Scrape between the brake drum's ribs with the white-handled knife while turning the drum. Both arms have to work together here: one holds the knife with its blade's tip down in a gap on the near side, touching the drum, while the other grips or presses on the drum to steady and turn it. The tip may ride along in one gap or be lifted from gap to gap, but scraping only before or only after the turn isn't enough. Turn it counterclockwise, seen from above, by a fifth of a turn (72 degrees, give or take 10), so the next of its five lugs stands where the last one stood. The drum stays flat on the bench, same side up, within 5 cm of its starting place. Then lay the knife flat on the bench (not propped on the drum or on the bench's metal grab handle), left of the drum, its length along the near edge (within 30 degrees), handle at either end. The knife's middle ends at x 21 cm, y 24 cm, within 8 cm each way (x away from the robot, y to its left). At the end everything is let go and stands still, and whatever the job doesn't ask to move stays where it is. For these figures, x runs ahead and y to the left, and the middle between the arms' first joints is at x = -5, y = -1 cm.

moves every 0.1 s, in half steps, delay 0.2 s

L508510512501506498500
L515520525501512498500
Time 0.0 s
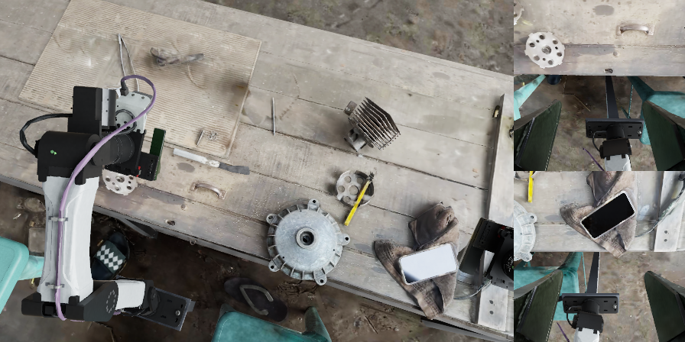C569 R612683278516586548595500469087 L440686327513587547596501472087

L535548552506536490492
L556570574508560483492
L567582585512580476485
L571578590517592470489
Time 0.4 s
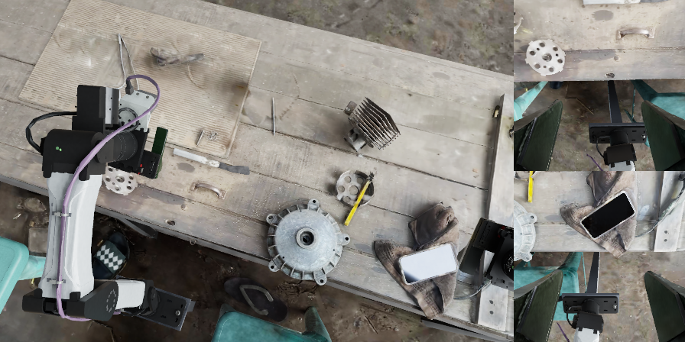C569 R612683278516586548595500469087 L442690330517587546594500465082

L567568583522598467484
L564560573526602466489
L560560560525602464487
L559560548523600464492
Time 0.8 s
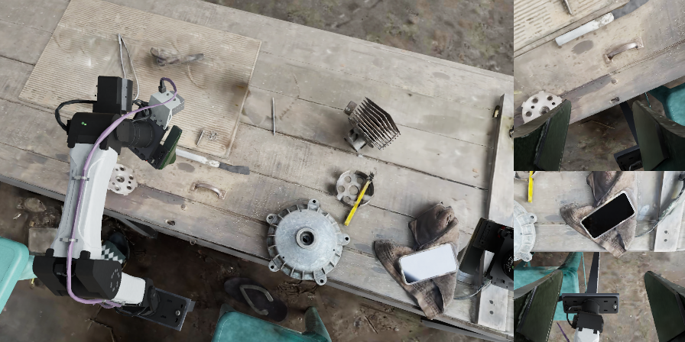C569 R612683278516586548595500469087 L450705343544583536572492431063

L554556539521594465492
L551546535521590465500
L546536524517582466500
L541536513512574468500
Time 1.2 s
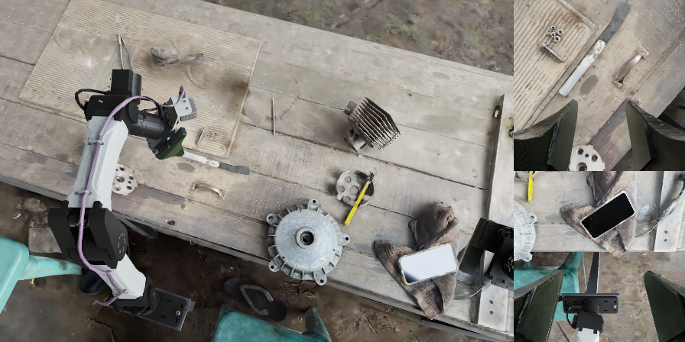C569 R612683278516586548595500469087 L456719354565574516532492406051

L537536498506562471500
L532534489501550473500
L528520480495536476500
L524508481494526479500
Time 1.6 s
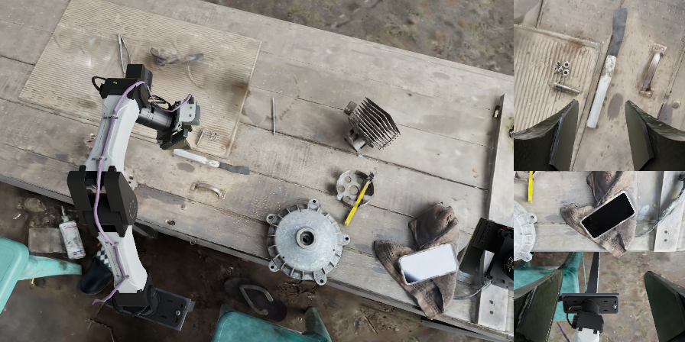C569 R612683278516586548595500469087 L460728361574567497496500400050

L520496476491516484500
L518488474490508486500
L515486473486504487500
L516486475484500488500
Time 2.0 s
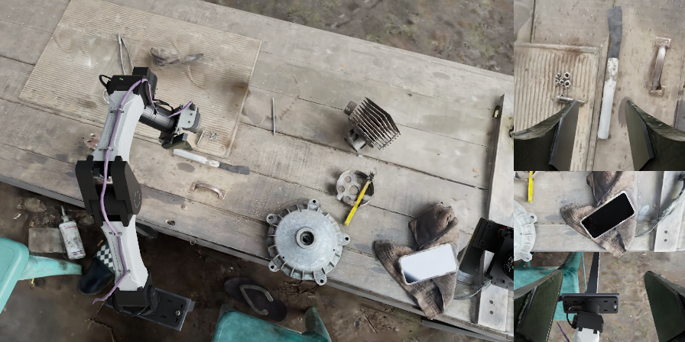C569 R612683278516586548595500469087 L461732362576565490483505402050

L516486475484500488500
L516486475484500488500
L512490478485498490500
L507494481486498494500
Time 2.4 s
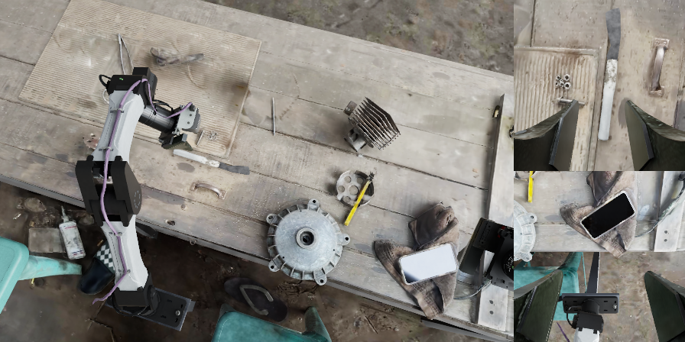C569 R612683278516586548595500469087 L461732362577563489482505402050

L504498484488500495500
L501498489493500498500
L500500494
L501500496
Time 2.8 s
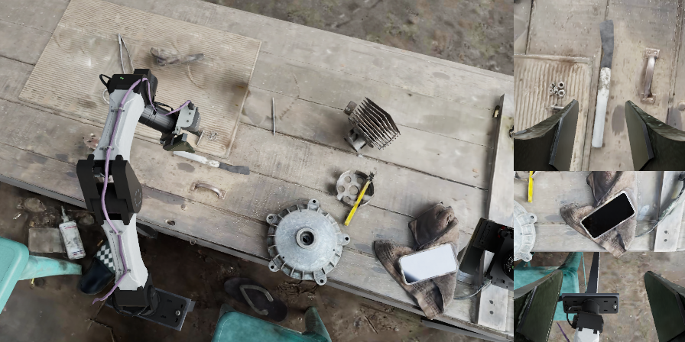C569 R612683278516586548595500469087 L463731360579560486482501402050

hold
hold
hold
L490526503
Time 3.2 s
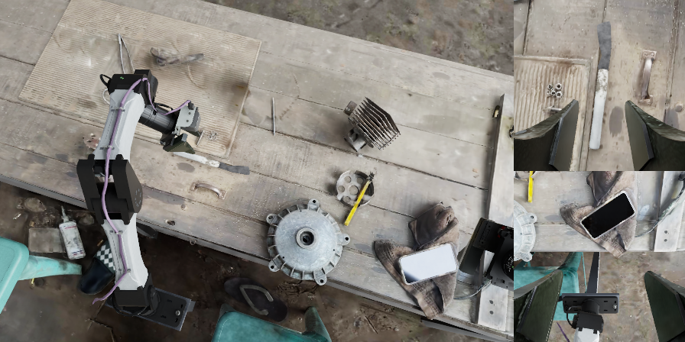C569 R612683278516586548595500469087 L463731359579559485482499402050

L485552506501504502500
L482580509501506502489
L479600514502508501489
L479594514505506503493
L483586515507506502500
L486572516509504504500
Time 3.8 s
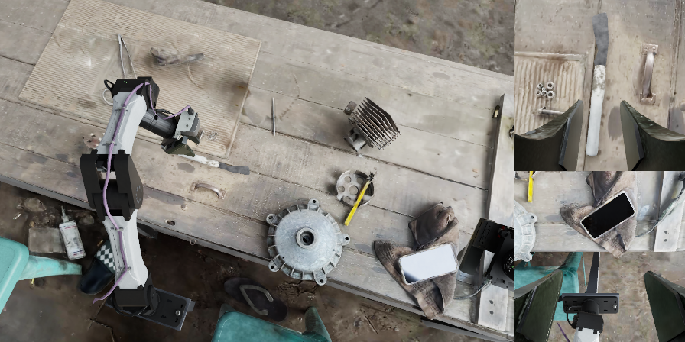C569 R612683278516586548595500469087 L462740358580558481480496402039

L488568516509504504500
L489562511505502505500
L488556510505502505500
L488550508505502505500
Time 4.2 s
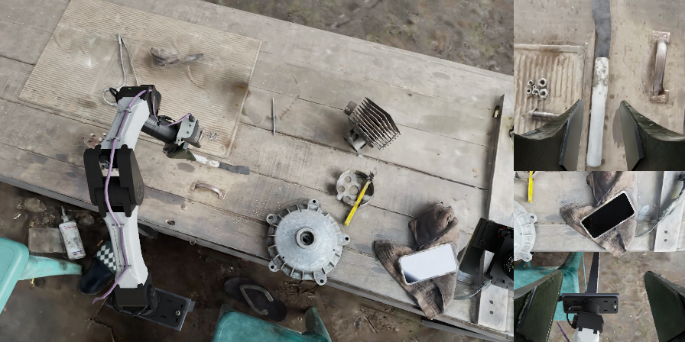C569 R612683278516586548595500469087 L461748359580557481478498402039

L488546508505502505500
L487546506504502505500
L489544505504500505500
L488538503
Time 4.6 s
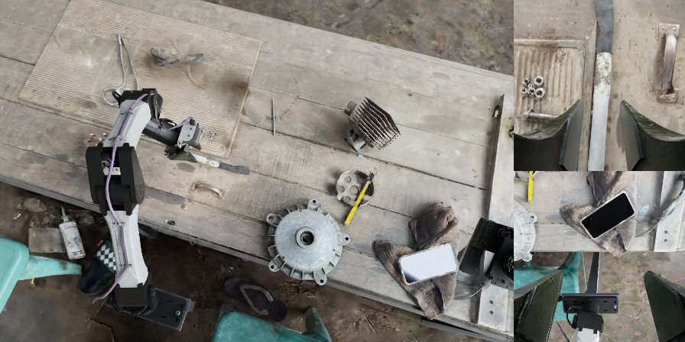C569 R612683278516586548595500469087 L461753360580557481477499403039

L488538503
L489538505
L488536503
L490532501
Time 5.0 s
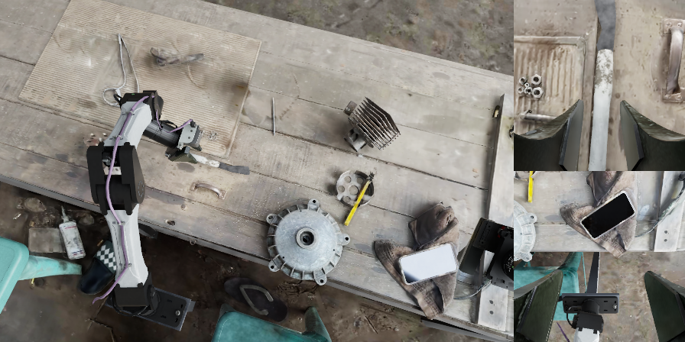C569 R612683278516586548595500469087 L461755360580557481477500403039

L490528501
L490524501
L490524501
L490524501
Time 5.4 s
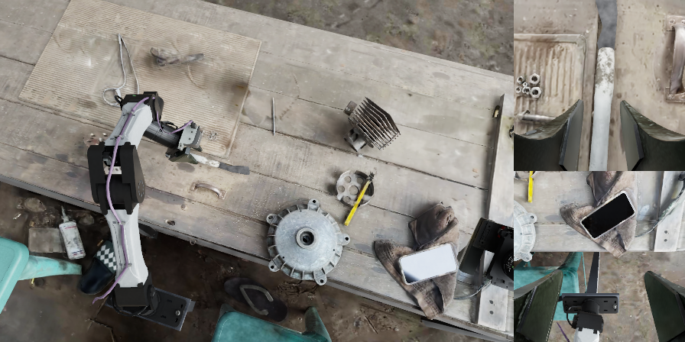C569 R612683278516586548595500469087 L461756360580558482477500403039

L490520501
L490516501
L494508500
L496504499
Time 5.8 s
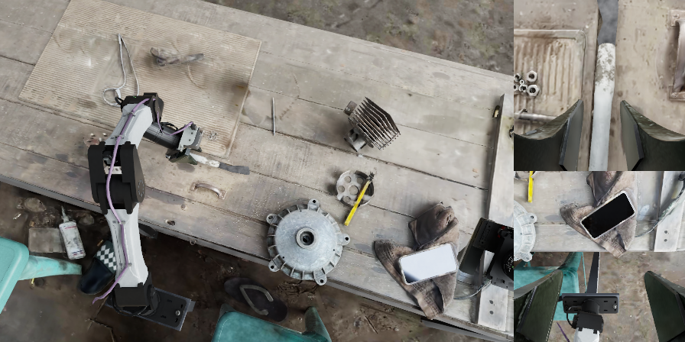C569 R612683278516586548595500469087 L460758360579558482477500403039

L498504499
L498504499
L498504499
L498504499
L498504499
L498504499499500502462
L498504499499500502462
L499500498498500501481
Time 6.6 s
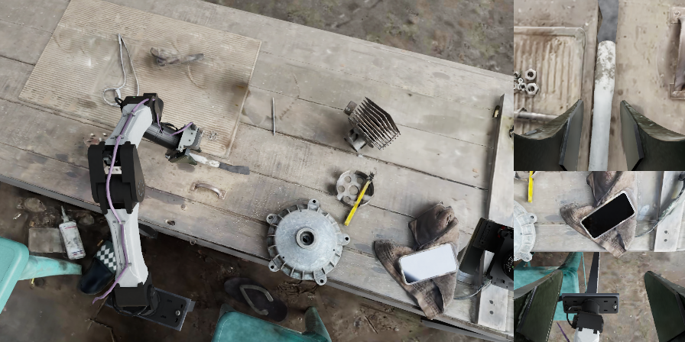C569 R612683278516586548595500469087 L460759360579559482477500403029

L499498498498500501483
L500498500498500501483
L499498498498500501483
R488504503 L499480498
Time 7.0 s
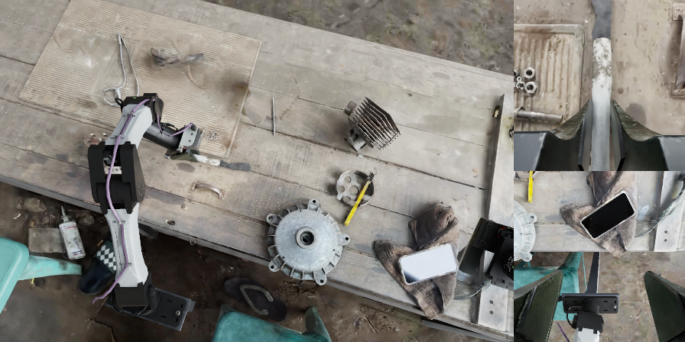C569 R612683278516586548595500469087 L460759360579559482477500403019

R479508506 L501462496
R452518515498504501500 L505416482511502503490
R431524521498508501500 L512374468522504506490
R418526525498512501500 L524344444543508511490
R418526525500518500500 L533324441563510511490
R420528527500524500500 L545342431574514512490
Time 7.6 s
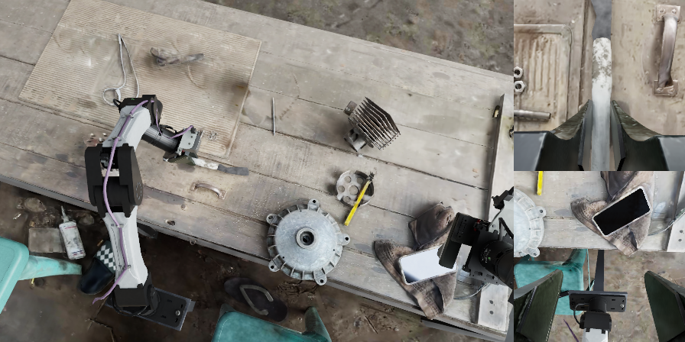C569 R602687281511589544596501473087 L458755356576563481477499403019

R422530526500526500500 L550372432578516511490
R423534528499528502500 L548402428579514513490
R426542531497530503500 L547414429580512513490
R427552535493532504500 L546418427582512512490
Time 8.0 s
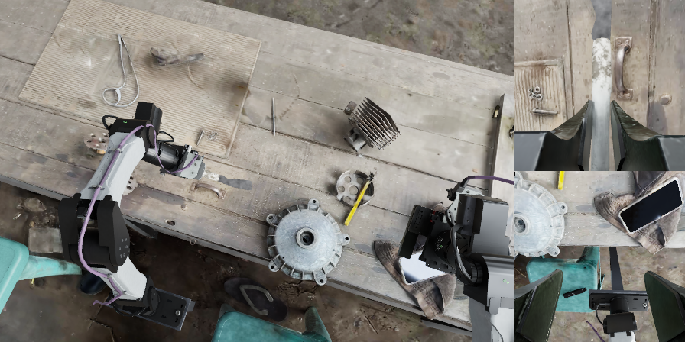C569 R586693285511591541595502470087 L463735339568573495468524408019

R425562536488532503500 L548416428584512510490
R425564536488532503500 L545424425583510508490
R426564533487532506500 L545430423581508508490
R428566531487534506500 L539438433574504506490
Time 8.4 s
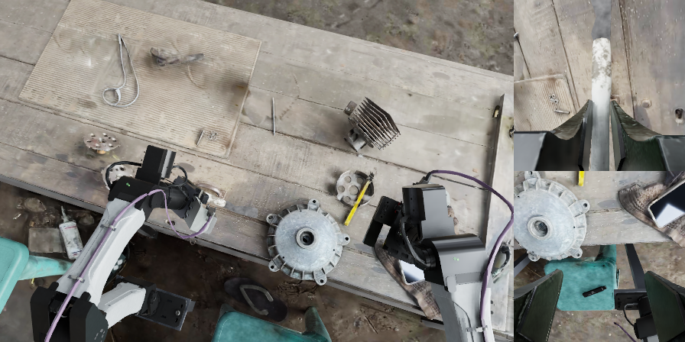C569 R572700290511593535592503461087 L470728319561578513455547424019

R427568529485534506500 L532440445569500501490
R425568529483534507500 L525446462562494497490
R425568529484536509500 L522448469559490494490
R426566531485538513500 L522450473556488491490
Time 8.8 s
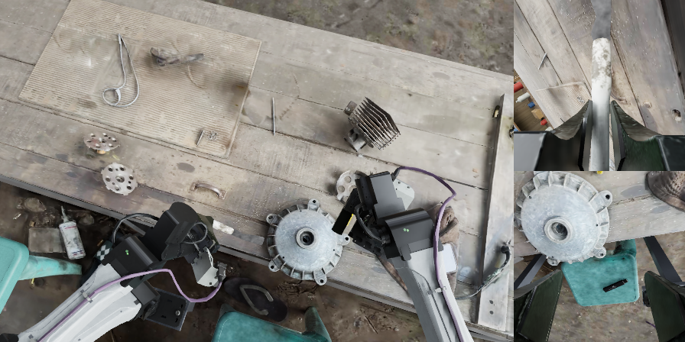C569 R559711294511596525587503450087 L476725301556578528441561448019

R423564530483538515500 L520448476553486487490
R424564525482538517500 L519450478549486482490
R427564522479536520500 L517452479546484479490
R441558512478534519500 L512460484542484478490
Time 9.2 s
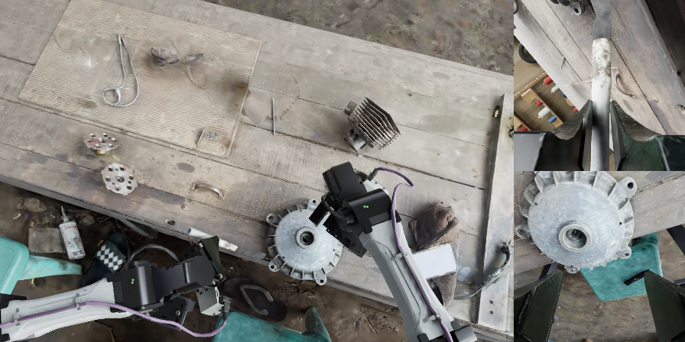C569 R550722298511598514579500438087 L479726291552576538432565465019

R453550509480530518500 L511468489536486480490
R466532503485524514500 L508474498530486481490
R475522501489518511500 L507474502523488479490
R485510498492512508500 L507470504514490477490
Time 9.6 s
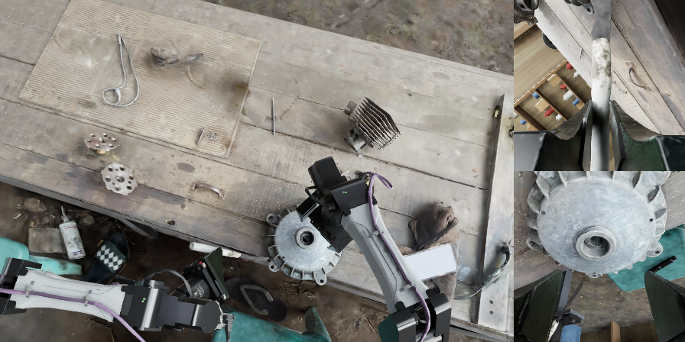C569 R541734301505600503567499426087 L482725285553567553431570481019

R489508497493508504500 L510468506508492477490
R492508494492504502500 L511468503506494478490
R495508491492504502500 L513470503504496478490
R496508493492502502500 L515472500503498481490
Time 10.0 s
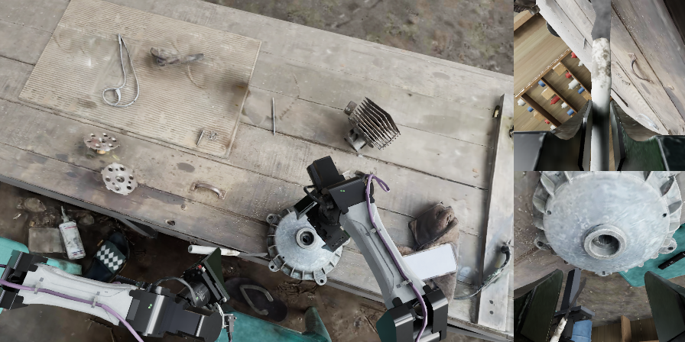C569 R539735302502600503563501423087 L481725285551563559432571483019

R496508493492502502500 L515472500503498481490
R497508490492502500500 L514476498501500483490
R500504492494502500500 L510480499500500485490
R500498494 L506486500499500490490
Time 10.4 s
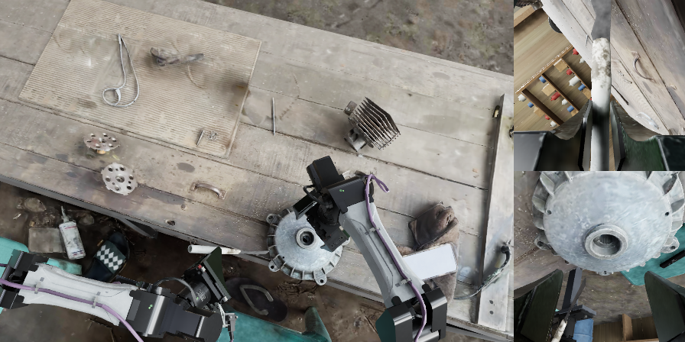C569 R539736302501600501563500422087 L482724285552560561434573484019

R502494493 L504490499500500494490
R503494495 L502496499
R503496495
R501498496
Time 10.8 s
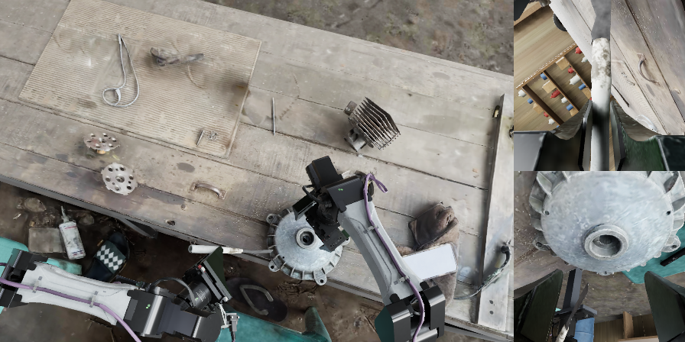C569 R538736302501600500562500422087 L483722285555557561438577484019

hold
hold
hold
hold
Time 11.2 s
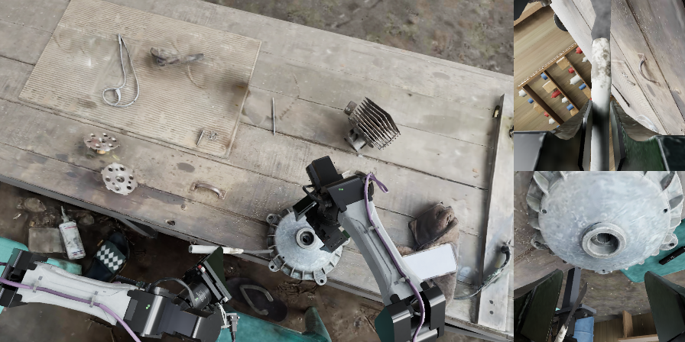C569 R539736301501600499562499422087 L483722285555557561438577484019

R498510501500500500493 L501508502
R498520499500500500493 L501516504
R496534499500500500489 L502526506
R496546499500500500493 L500536506
R496542499500500500495 L499530504
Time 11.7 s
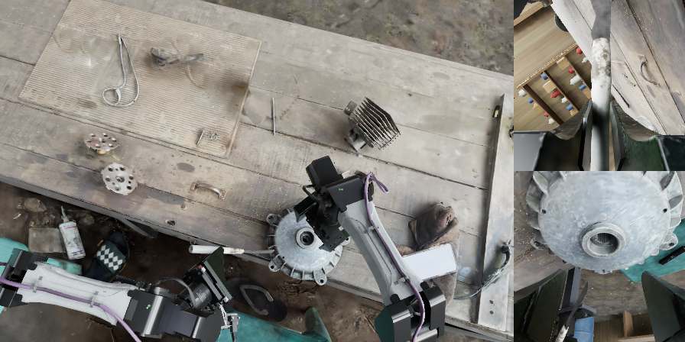C569 R539736301501600499562498421080 L483722285556557561439577484019

R495542504 L503526503
R493538506 L504522501
R493540504 L504524501
R495536504 L502522501
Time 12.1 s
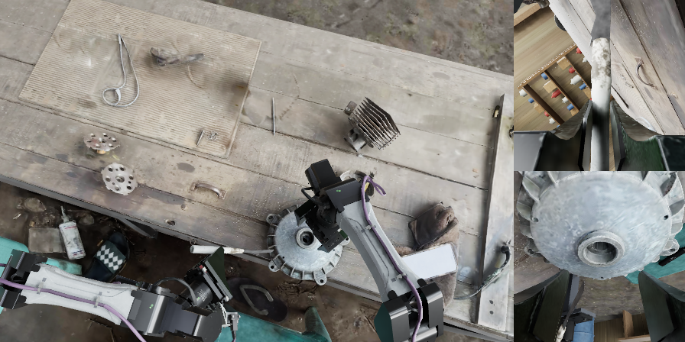C569 R539740301501600498561497421074 L483726285555556561439577485019

R495534504 L502522501
R494534502 L502522501
R494534502 L502524501
R494532502 L502522501
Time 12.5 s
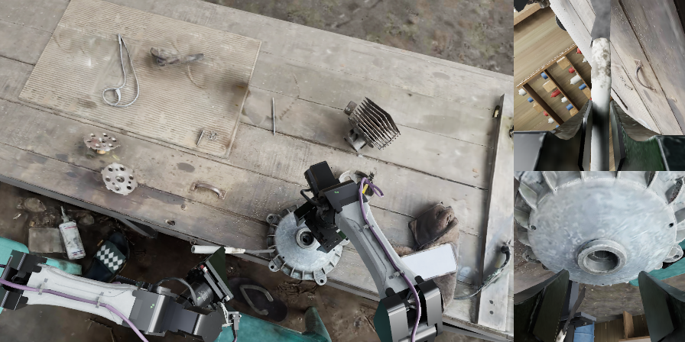C569 R539743301501600498561497421074 L483727286556555562440578484018

R494528502 L502520501497502505490
R494524502 L502518499497502505490
R496520499 L502518499497502505490
R496520499 L499518498496504507490
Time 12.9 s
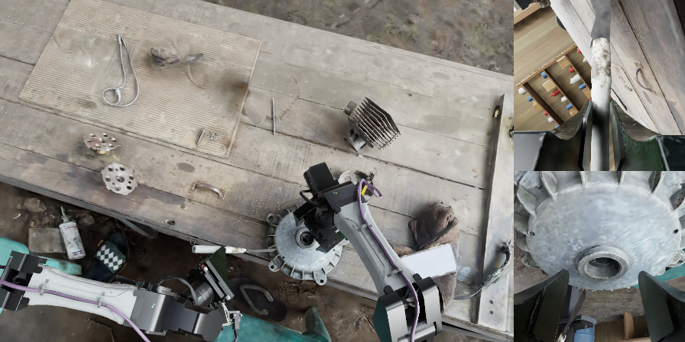C569 R539745301501600498561498421074 L484727286557555562441579484018

R498520499 L499520498496504507490
R497520497 L499516498498504507490
R498514499 L499512498
R496508501 L501506498
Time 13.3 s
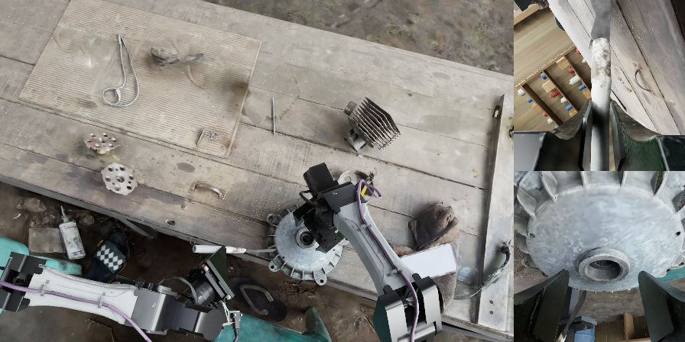C569 R539747301501600498561498421074 L484729286556556561440578484018

R497502503
hold
hold
hold
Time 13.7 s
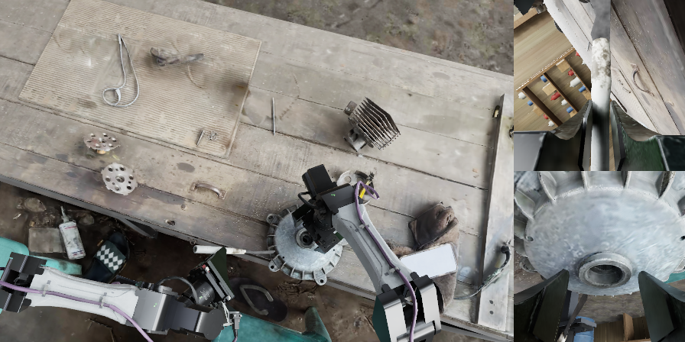C569 R538748301501600499562499421074 L484730286556557560438577485018

hold
R501502498500500500491 L505504503
R501504498500500500491 L509508504
R501502498500500500494 L507508504
L504506501
R501498502502500499460 L504506499
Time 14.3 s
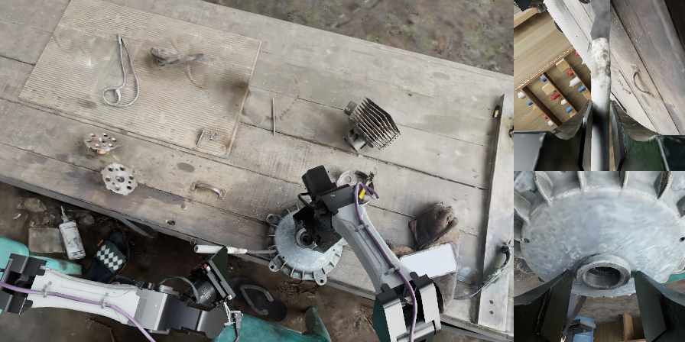C569 R538749301501600498562498421066 L485730286556557561439577484018

R501496502502500499460 L503506497
R502496501502500499460 L503506497
R504494501502500499460 L503506497
R504494501502500499460 L503506497
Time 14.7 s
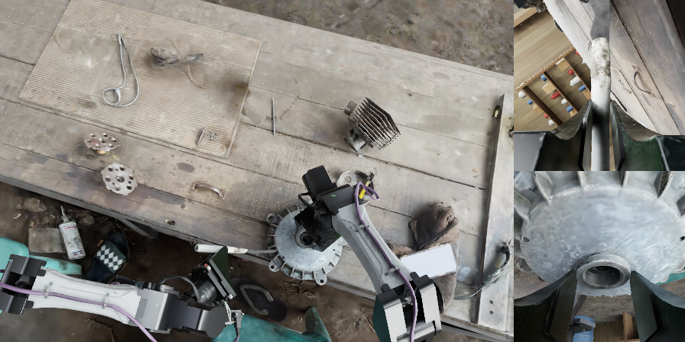C569 R538749301501600498562498421056 L485730287556556561438577484018

R504494501 L503506497
R504494501 L503506497
R502494501502498499490 L503506495498500501490
R501494502502496499490 L504506493
R501492502502490499490 L507506488498498501490
R499492502500482500490 L507506481498496501490
R499492502500474500490 L511504474498494501490
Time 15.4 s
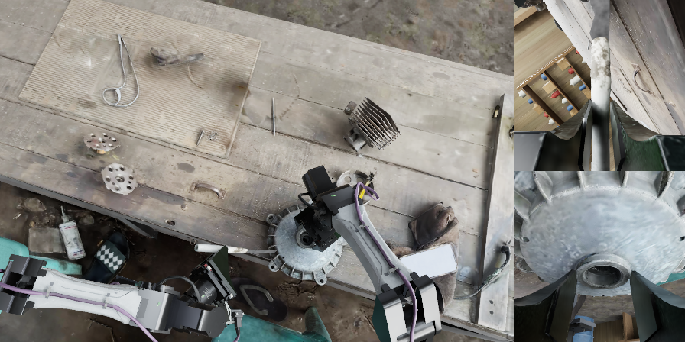C569 R538749301501600498562498421056 L485730287555556562438577485019

R497490503501466502490 L514502467496494499490
R496490501500458500490 L515502465494494500490
R494490500500456500490 L514502463493494498490
R493490498498454501490 L514502463494494500490
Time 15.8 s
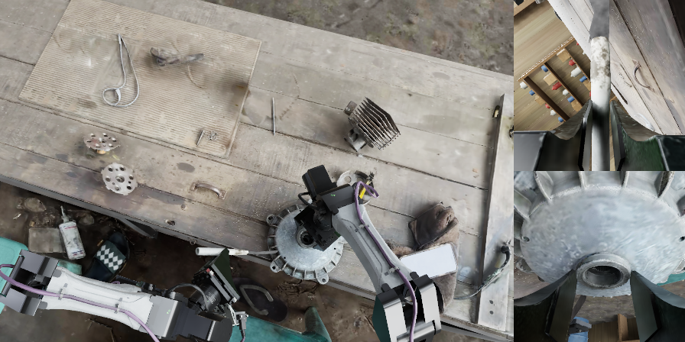C569 R538749301501600499566498425056 L486730285552554567439578485018

R491490496498452501490 L514502463494494500490
R490490494498452501490 L513502463492494500490
R488490493497452503490 L511504464492492502490
R487490491497450503490 L509504466492492502490
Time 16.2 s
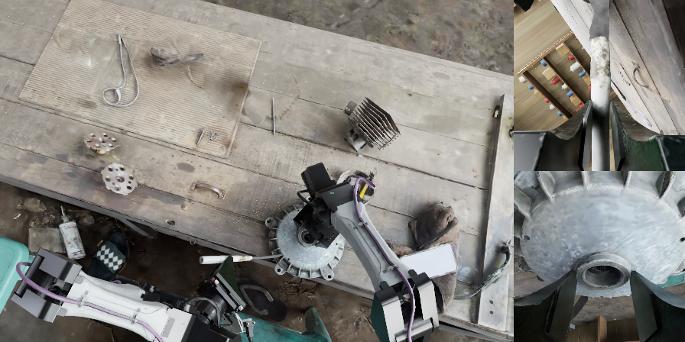C569 R539749302502600500576499435056 L488731281549552570440578484018

R487490491496450501490 L510502468495492504490
R485490490496450501490 L510504468495492504490
R485490490496450501490 L510502468495492505490
R484490488496452501490 L510502468495492505490
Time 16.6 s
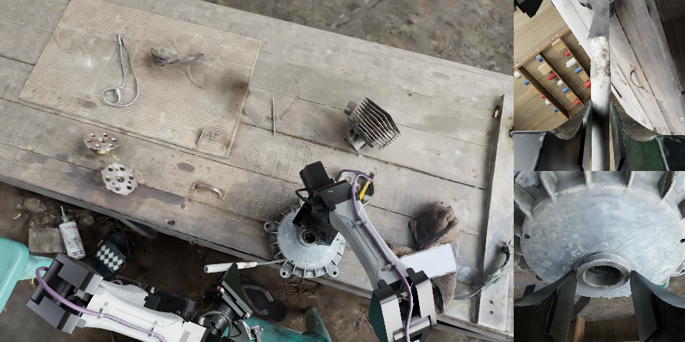C569 R539749302502600501585499447056 L491731277547552571442579481018

R484490488494454502490 L510504468495492505490
R484490488494454502490 L510504468495492505490
R484490486494456502490 L510504468496492507490
R483490484494456502490 L512504468496494507490
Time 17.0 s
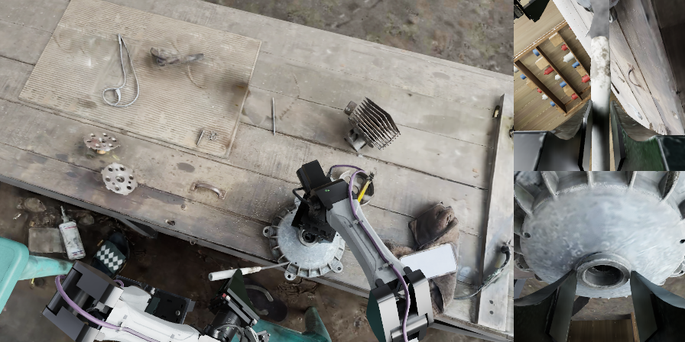C569 R538749302502600502592499461056 L494731273544551574443579479018

R483490484494456502490 L512504470496494507490
R483490484494456502490 L512504470496492507490
R483490484492458502490 L514504469496492507490
R483490484492458502490 L514506469496492507490
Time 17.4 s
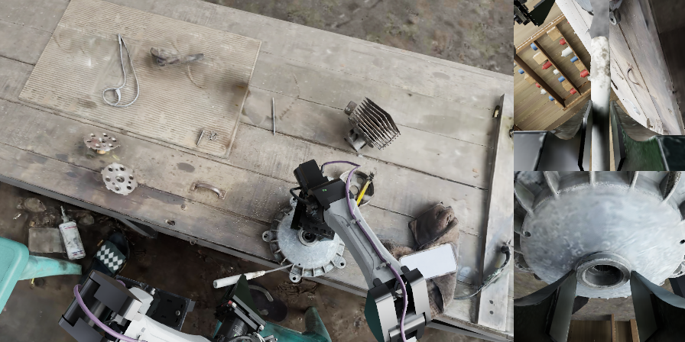C569 R538749302502600502597498474056 L496731270541550576443579478018

R483490482492458502490 L512506470495492505490
R483490482492458502490 L514506469495492505490
R482490480492458500490 L515506471496492507490
R482490480492458500490 L517506470496492507490
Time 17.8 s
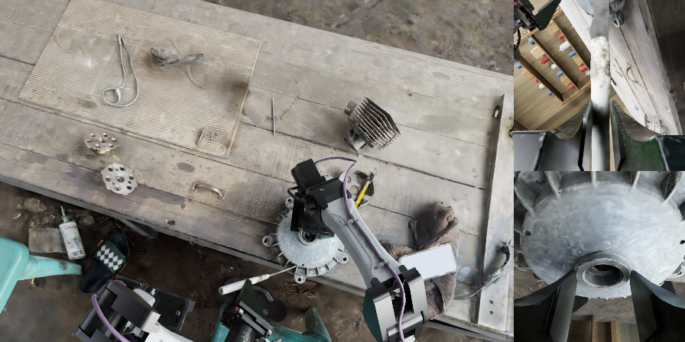C569 R537749302502600503599498488056 L499731267537549579444579477018

R482490480492458500490 L517508470496490507490
R482490480492458500490 L517508470495490505490
R484490480490460501490 L517508472495490505490
R484490480490460501490 L517508472495490505490
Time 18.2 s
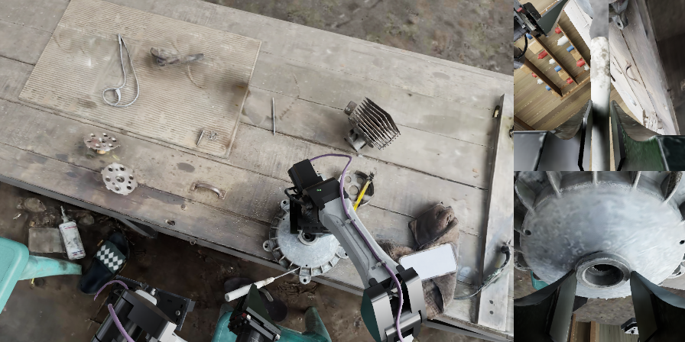C569 R537748302502600503600498502056 L503731265533549581444579475018

R484490480490460501490 L518508474495490505490
R483490478490460501490 L518510476496490507490
R483490478492460500490 L516510477496490507490
R484490480492460500490 L517510479496490507490
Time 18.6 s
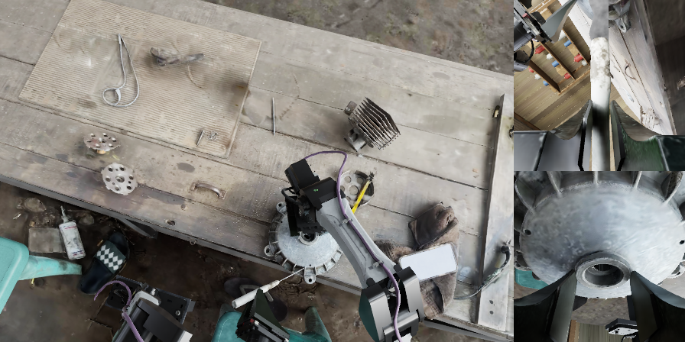C569 R536748302502600504599498515056 L506731262530548582445579474018

R484490480492460500490 L517510481496488507490
R486490479490468501490 L510510485496490507490
R486490481490470501490 L508512485496492507490
R486490481492470500490 L507512488496490507490
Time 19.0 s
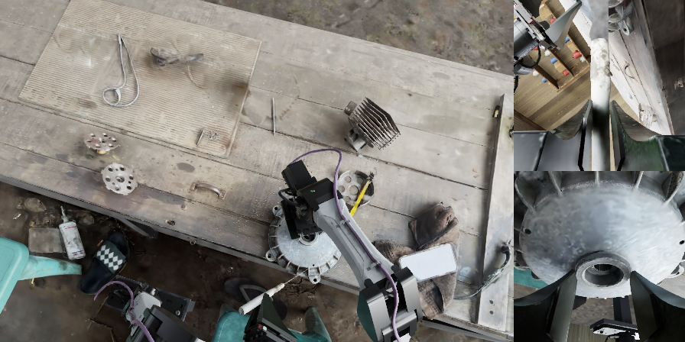C569 R536748302502600504596497528056 L510731259527548583445579472018

R486490481492470500490 L509512487496490507490
R486490481492470500490 L509512489498490507490
R486490481492470500490 L509512489498490507490
R486490481492474500490 L506512492498490509490
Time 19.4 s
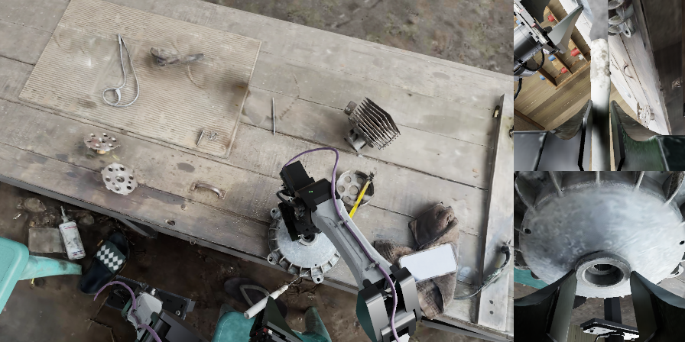C569 R536748301502600503593497536056 L512731258525548584446579471018

R487490483492476500490 L503510495496492509490
R489490482492480500490 L499510496496492509490
R489490482492482500490 L497510497496492507490
R489490482492484500490 L497510497498494509490
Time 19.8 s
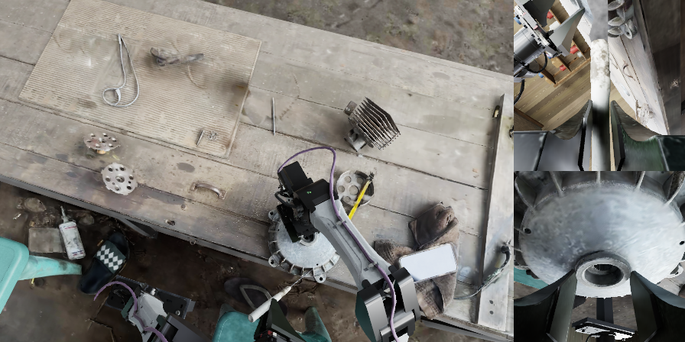C569 R535748301502600503591497542056 L514731257524548585446579470019

R489490482492484500490 L495512497498494509490
R489490484492488502490 L493512498498494509490
R491490484494492502490 L493510498498494509490
R492492486494496502490 L492510500499496511490
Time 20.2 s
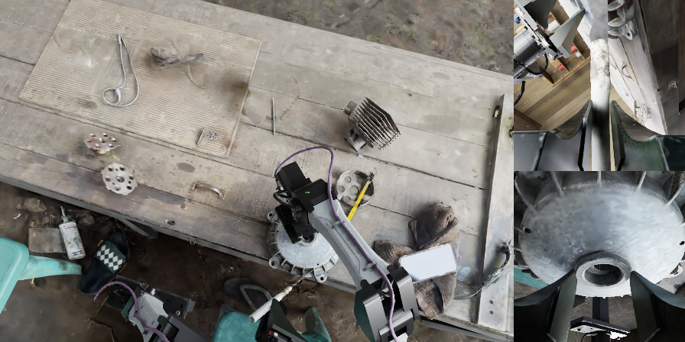C569 R535748301502600503589497546056 L515731257523548585447579469018

R494492487 L490510501499496511490
R497492488495502504490 L490510501499496511490
R497492488497504503490 L490510501499496511490
R497492488497504503490 L490508501499496511490
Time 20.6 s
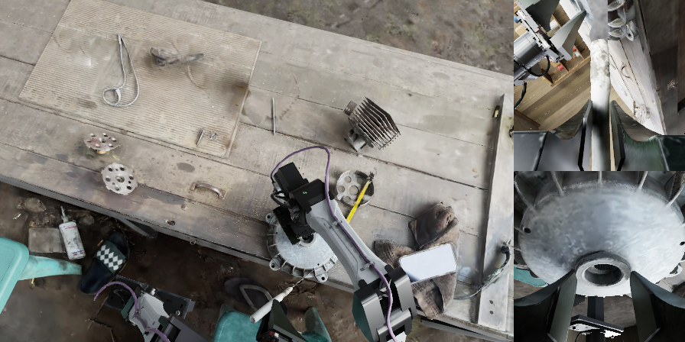C569 R535748300503600502586497550056 L515732257523548585448579469018

R497492488497504503490 L490510501499496511490
R497492488 L490510501498496509490
R497492488 L490510501498496509490
R497492490 L490510501498496509490
R497492488497502503522 L487490497498496509490
R497492488497502503522 L486472494498496509490
R497492490497502503519 L462440513484498502490
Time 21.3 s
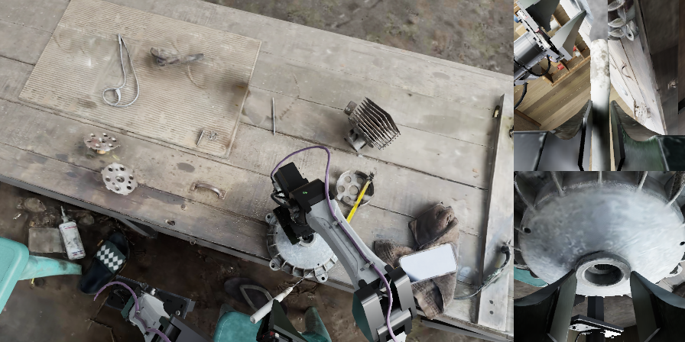C569 R534748300503600502586497550056 L515732256523548585448579469018

R504496515506506500500 L436410532474500495490
R507480517506506500500 L408404563460502484490
R506464515506506500500 L397404585454504476490
R523430516515522502500 L395434600453506472490
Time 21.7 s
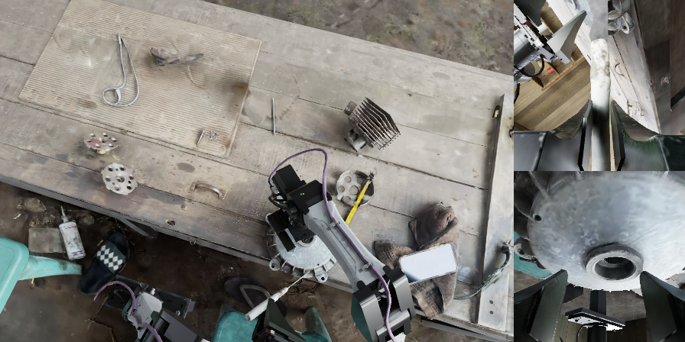C569 R533748297502600496586501551077 L511728258522557580450576459019

R542404517523540500500 L403462600454510469490
R570392514533566499500 L412488595454512469490
R594392515539588497500 L420498591453514465490
R613416510538592496500 L437504578457516466490
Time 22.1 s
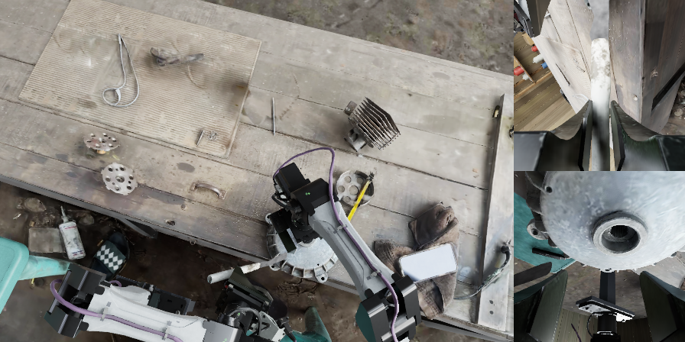C569 R534738294499600496590503542077 L491718275529573562463568436018

R621440508533590491500 L452508565462522467490
R611468512525572487500 L470514548467526470490
R601480519523556485500 L480516541469530471490
R579494523518536484500 L488518532470530469490
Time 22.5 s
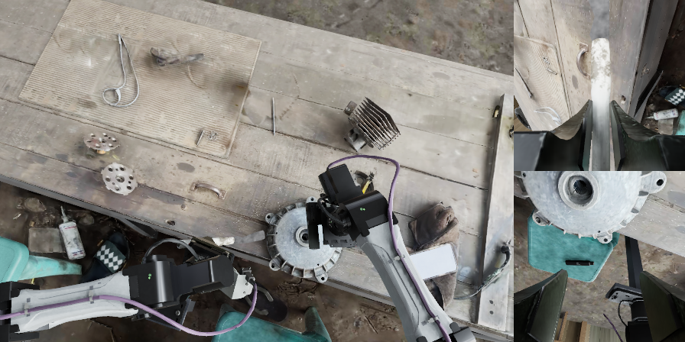C569 R547720291495599510600505502077 L475721292538581544478555419018

R567500525517524485500 L493516533472530466490
R550506530517516485500 L491522536472530460490
R542510530514510484500 L490528538470532459490
R538510531514508484500 L485548544462530454490
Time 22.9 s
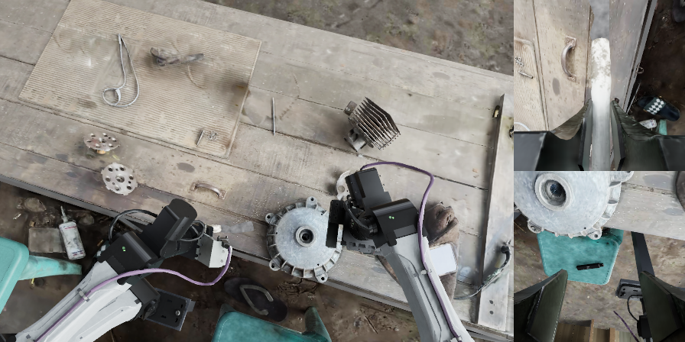C569 R555717290497599513599505485077 L466726301547583529485540410018

R536510533514508484500 L485558542457532450490
R536510533514508484500 L492556538458528447490
R536510533514506484500 L500548535466524447490
R534508532515506486500 L511540526478520452490
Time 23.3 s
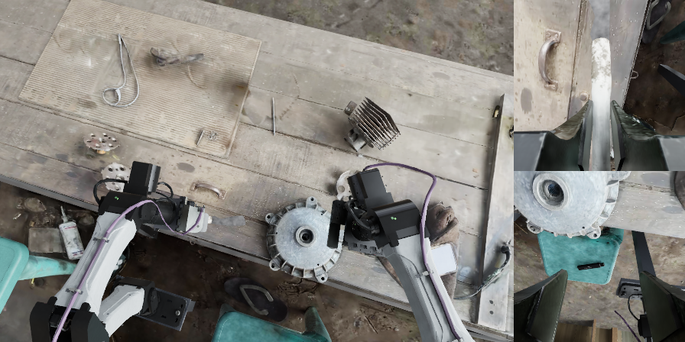C569 R556717289498599513599505483077 L457740311561579504488514402018

R526506532516504489500 L515542517480516460490
R514502529514502492500 L518538503488512472490
R506498521511500495500 L518532499495506481490
R502496514508500498500 L518516497503504487490
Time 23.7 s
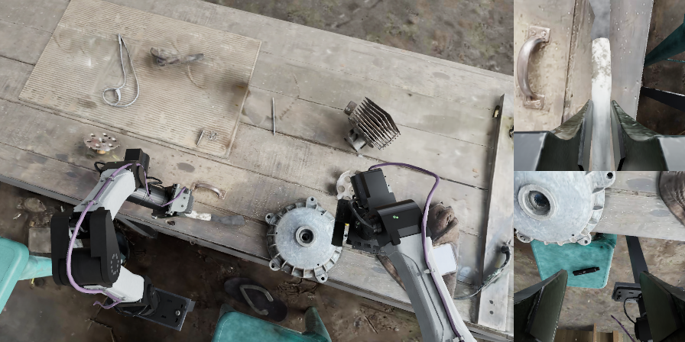C569 R560719291503599515598500481077 L456754316575565486483499402018

R500496506 L515510496504502491490
R498496501 L515504487498500492490
L512500484496500493490
L510498483495500495490
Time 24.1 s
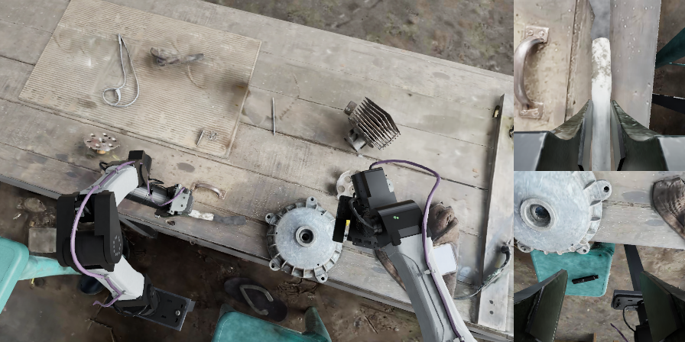C569 R561718293505598519598499480077 L457758318577562486481501402018

L508496483495500495490
L509496481493500496490
L509494481493502496490
L507494481493502498490
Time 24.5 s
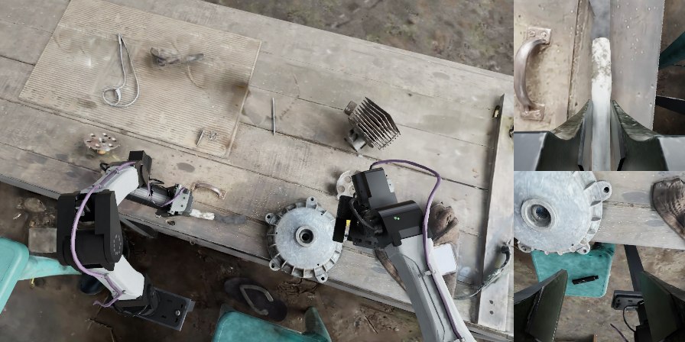C569 R561718293505598520598499480077 L457759318578561486481503402018

L506494484493500498490
L504494484493500498490
L503494487493500498490
L502494491
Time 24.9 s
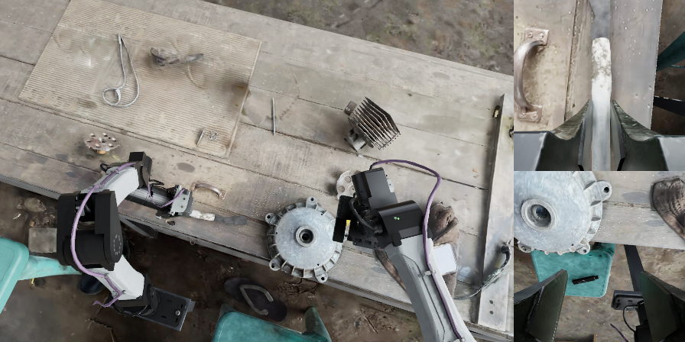C569 R561718293505598520598499480077 L457759317578560486481502402018

L503494495
L502496499
L501496502
L501498504
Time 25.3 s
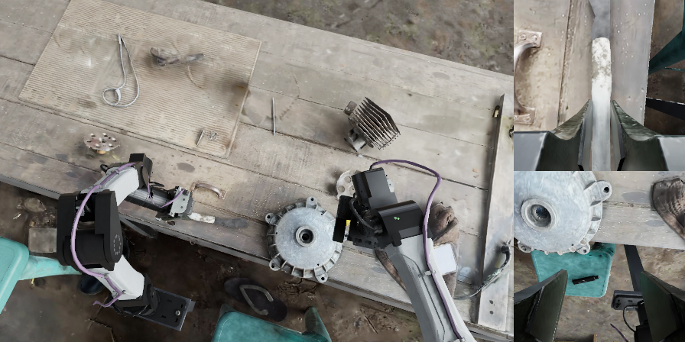C569 R561718293505598520598499480077 L458759316579560484481499402018

L499498504
L499498504
L499498504
L499498504
L499498504
L499498504
L499498504
L499498504
L499498504
L499498504
L499498504502500501523
L501498504502500501523
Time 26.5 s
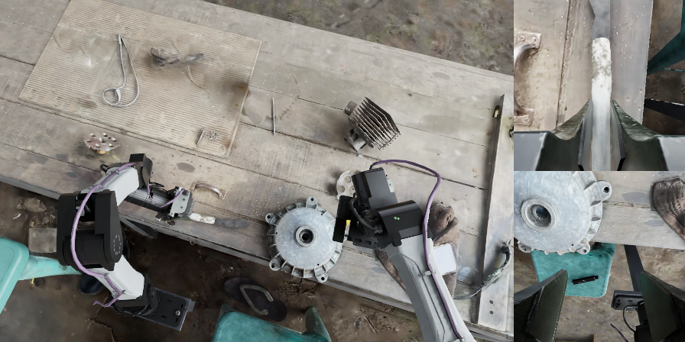C569 R561718293505598520598499480077 L458759315579559484481499402018

L501500502502500499520
hold
hold
hold
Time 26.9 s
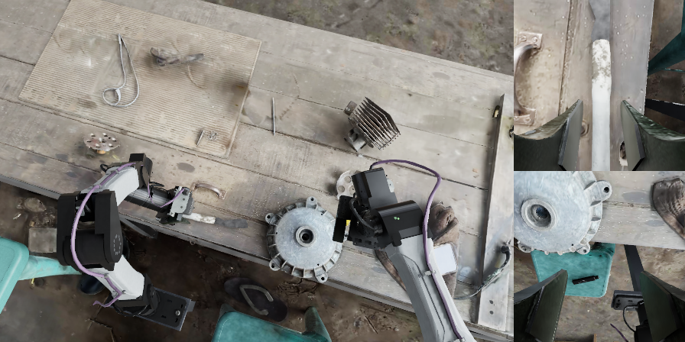C569 R561718293505598520598499480077 L458758316579559484481499402040

hold
L499488502
L499474502
L498438507501496502500
L498408509501492504500
L497392513500480508511
L496394509494468510511
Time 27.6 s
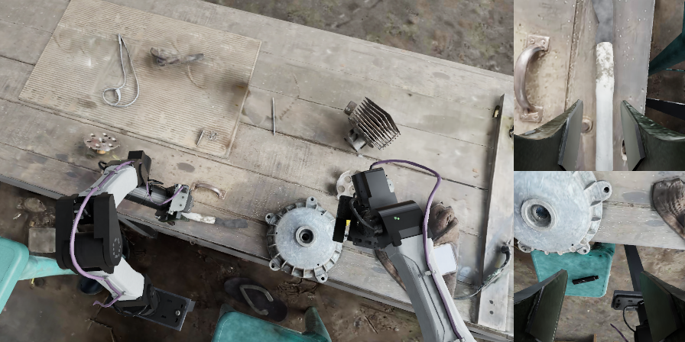C569 R561718293505598520598499480077 L458754317579560486481501402040

L495416505488466510511
L495434505484470509505
L497460505484478509500
L497474503488484508500
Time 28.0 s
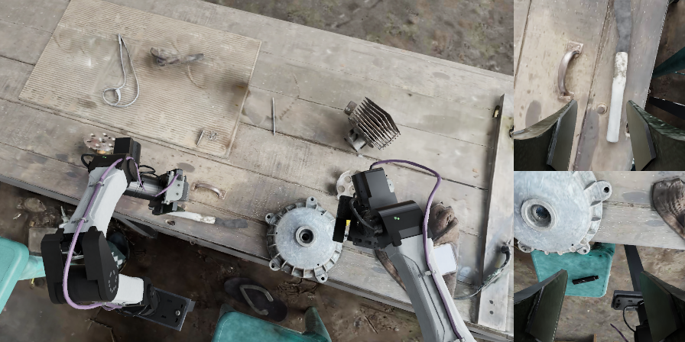C569 R561718293505598520598499480077 L457737321578562499493506400054

L495488497491490507500
L495494497494494508500
L494498500496496507500
L494500502498498507500
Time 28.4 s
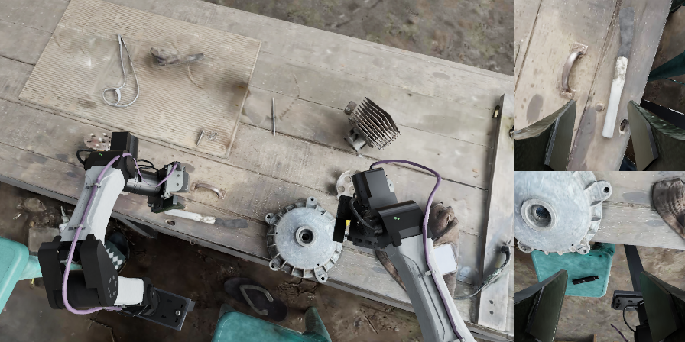C569 R561718293505598520598499480077 L457732322578562501501501400055

L494500502500498508500
L494502502500498508500
L494500502502500506500
L495500504
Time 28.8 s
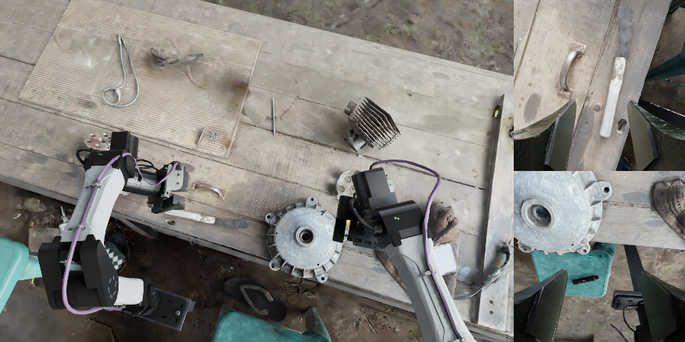C569 R561718293505598520598499480077 L457732322578563501502499400055

L497500505
hold
hold
hold
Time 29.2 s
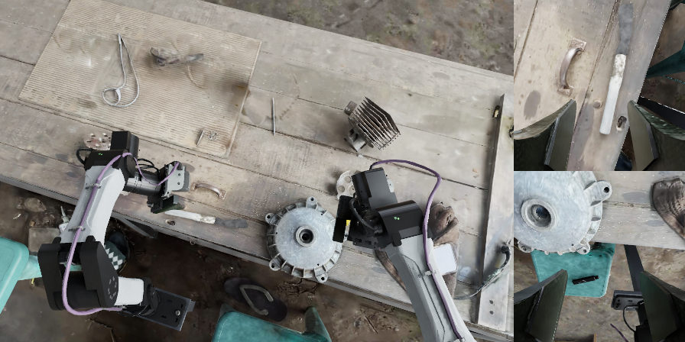C569 R561718293505598520598499480077 L457732322576565501502499400055

hold
hold
hold
hold
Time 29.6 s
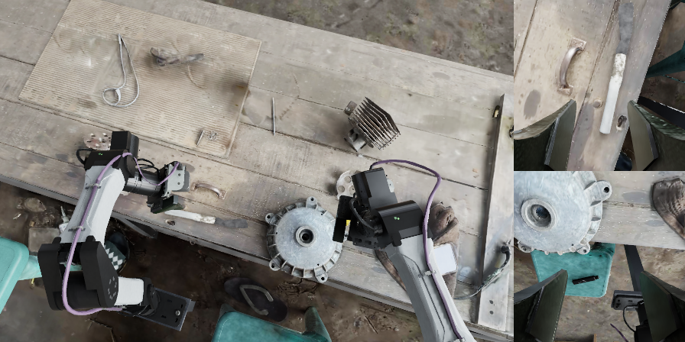C569 R561718293505598520598499480077 L457732322576565501502499400055

hold
hold
hold
hold
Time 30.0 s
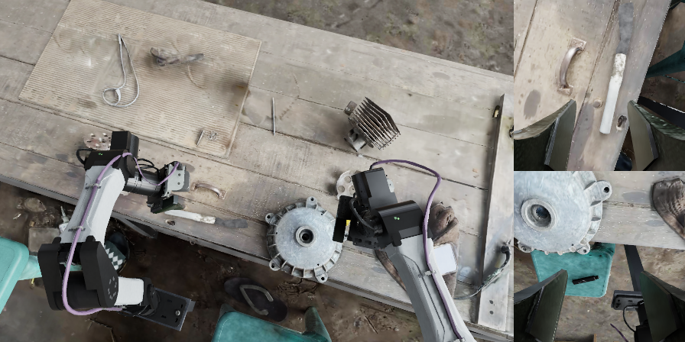C569 R561718293505598520598499480077 L457732322576565501502499400055

hold
hold
hold
hold
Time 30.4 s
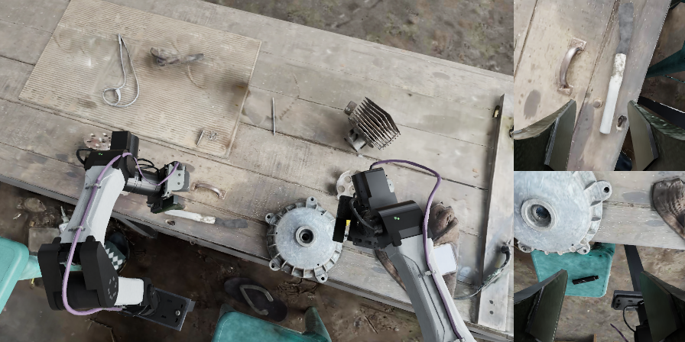C569 R561718293505598520598499480077 L457732322576565501502499400055

done
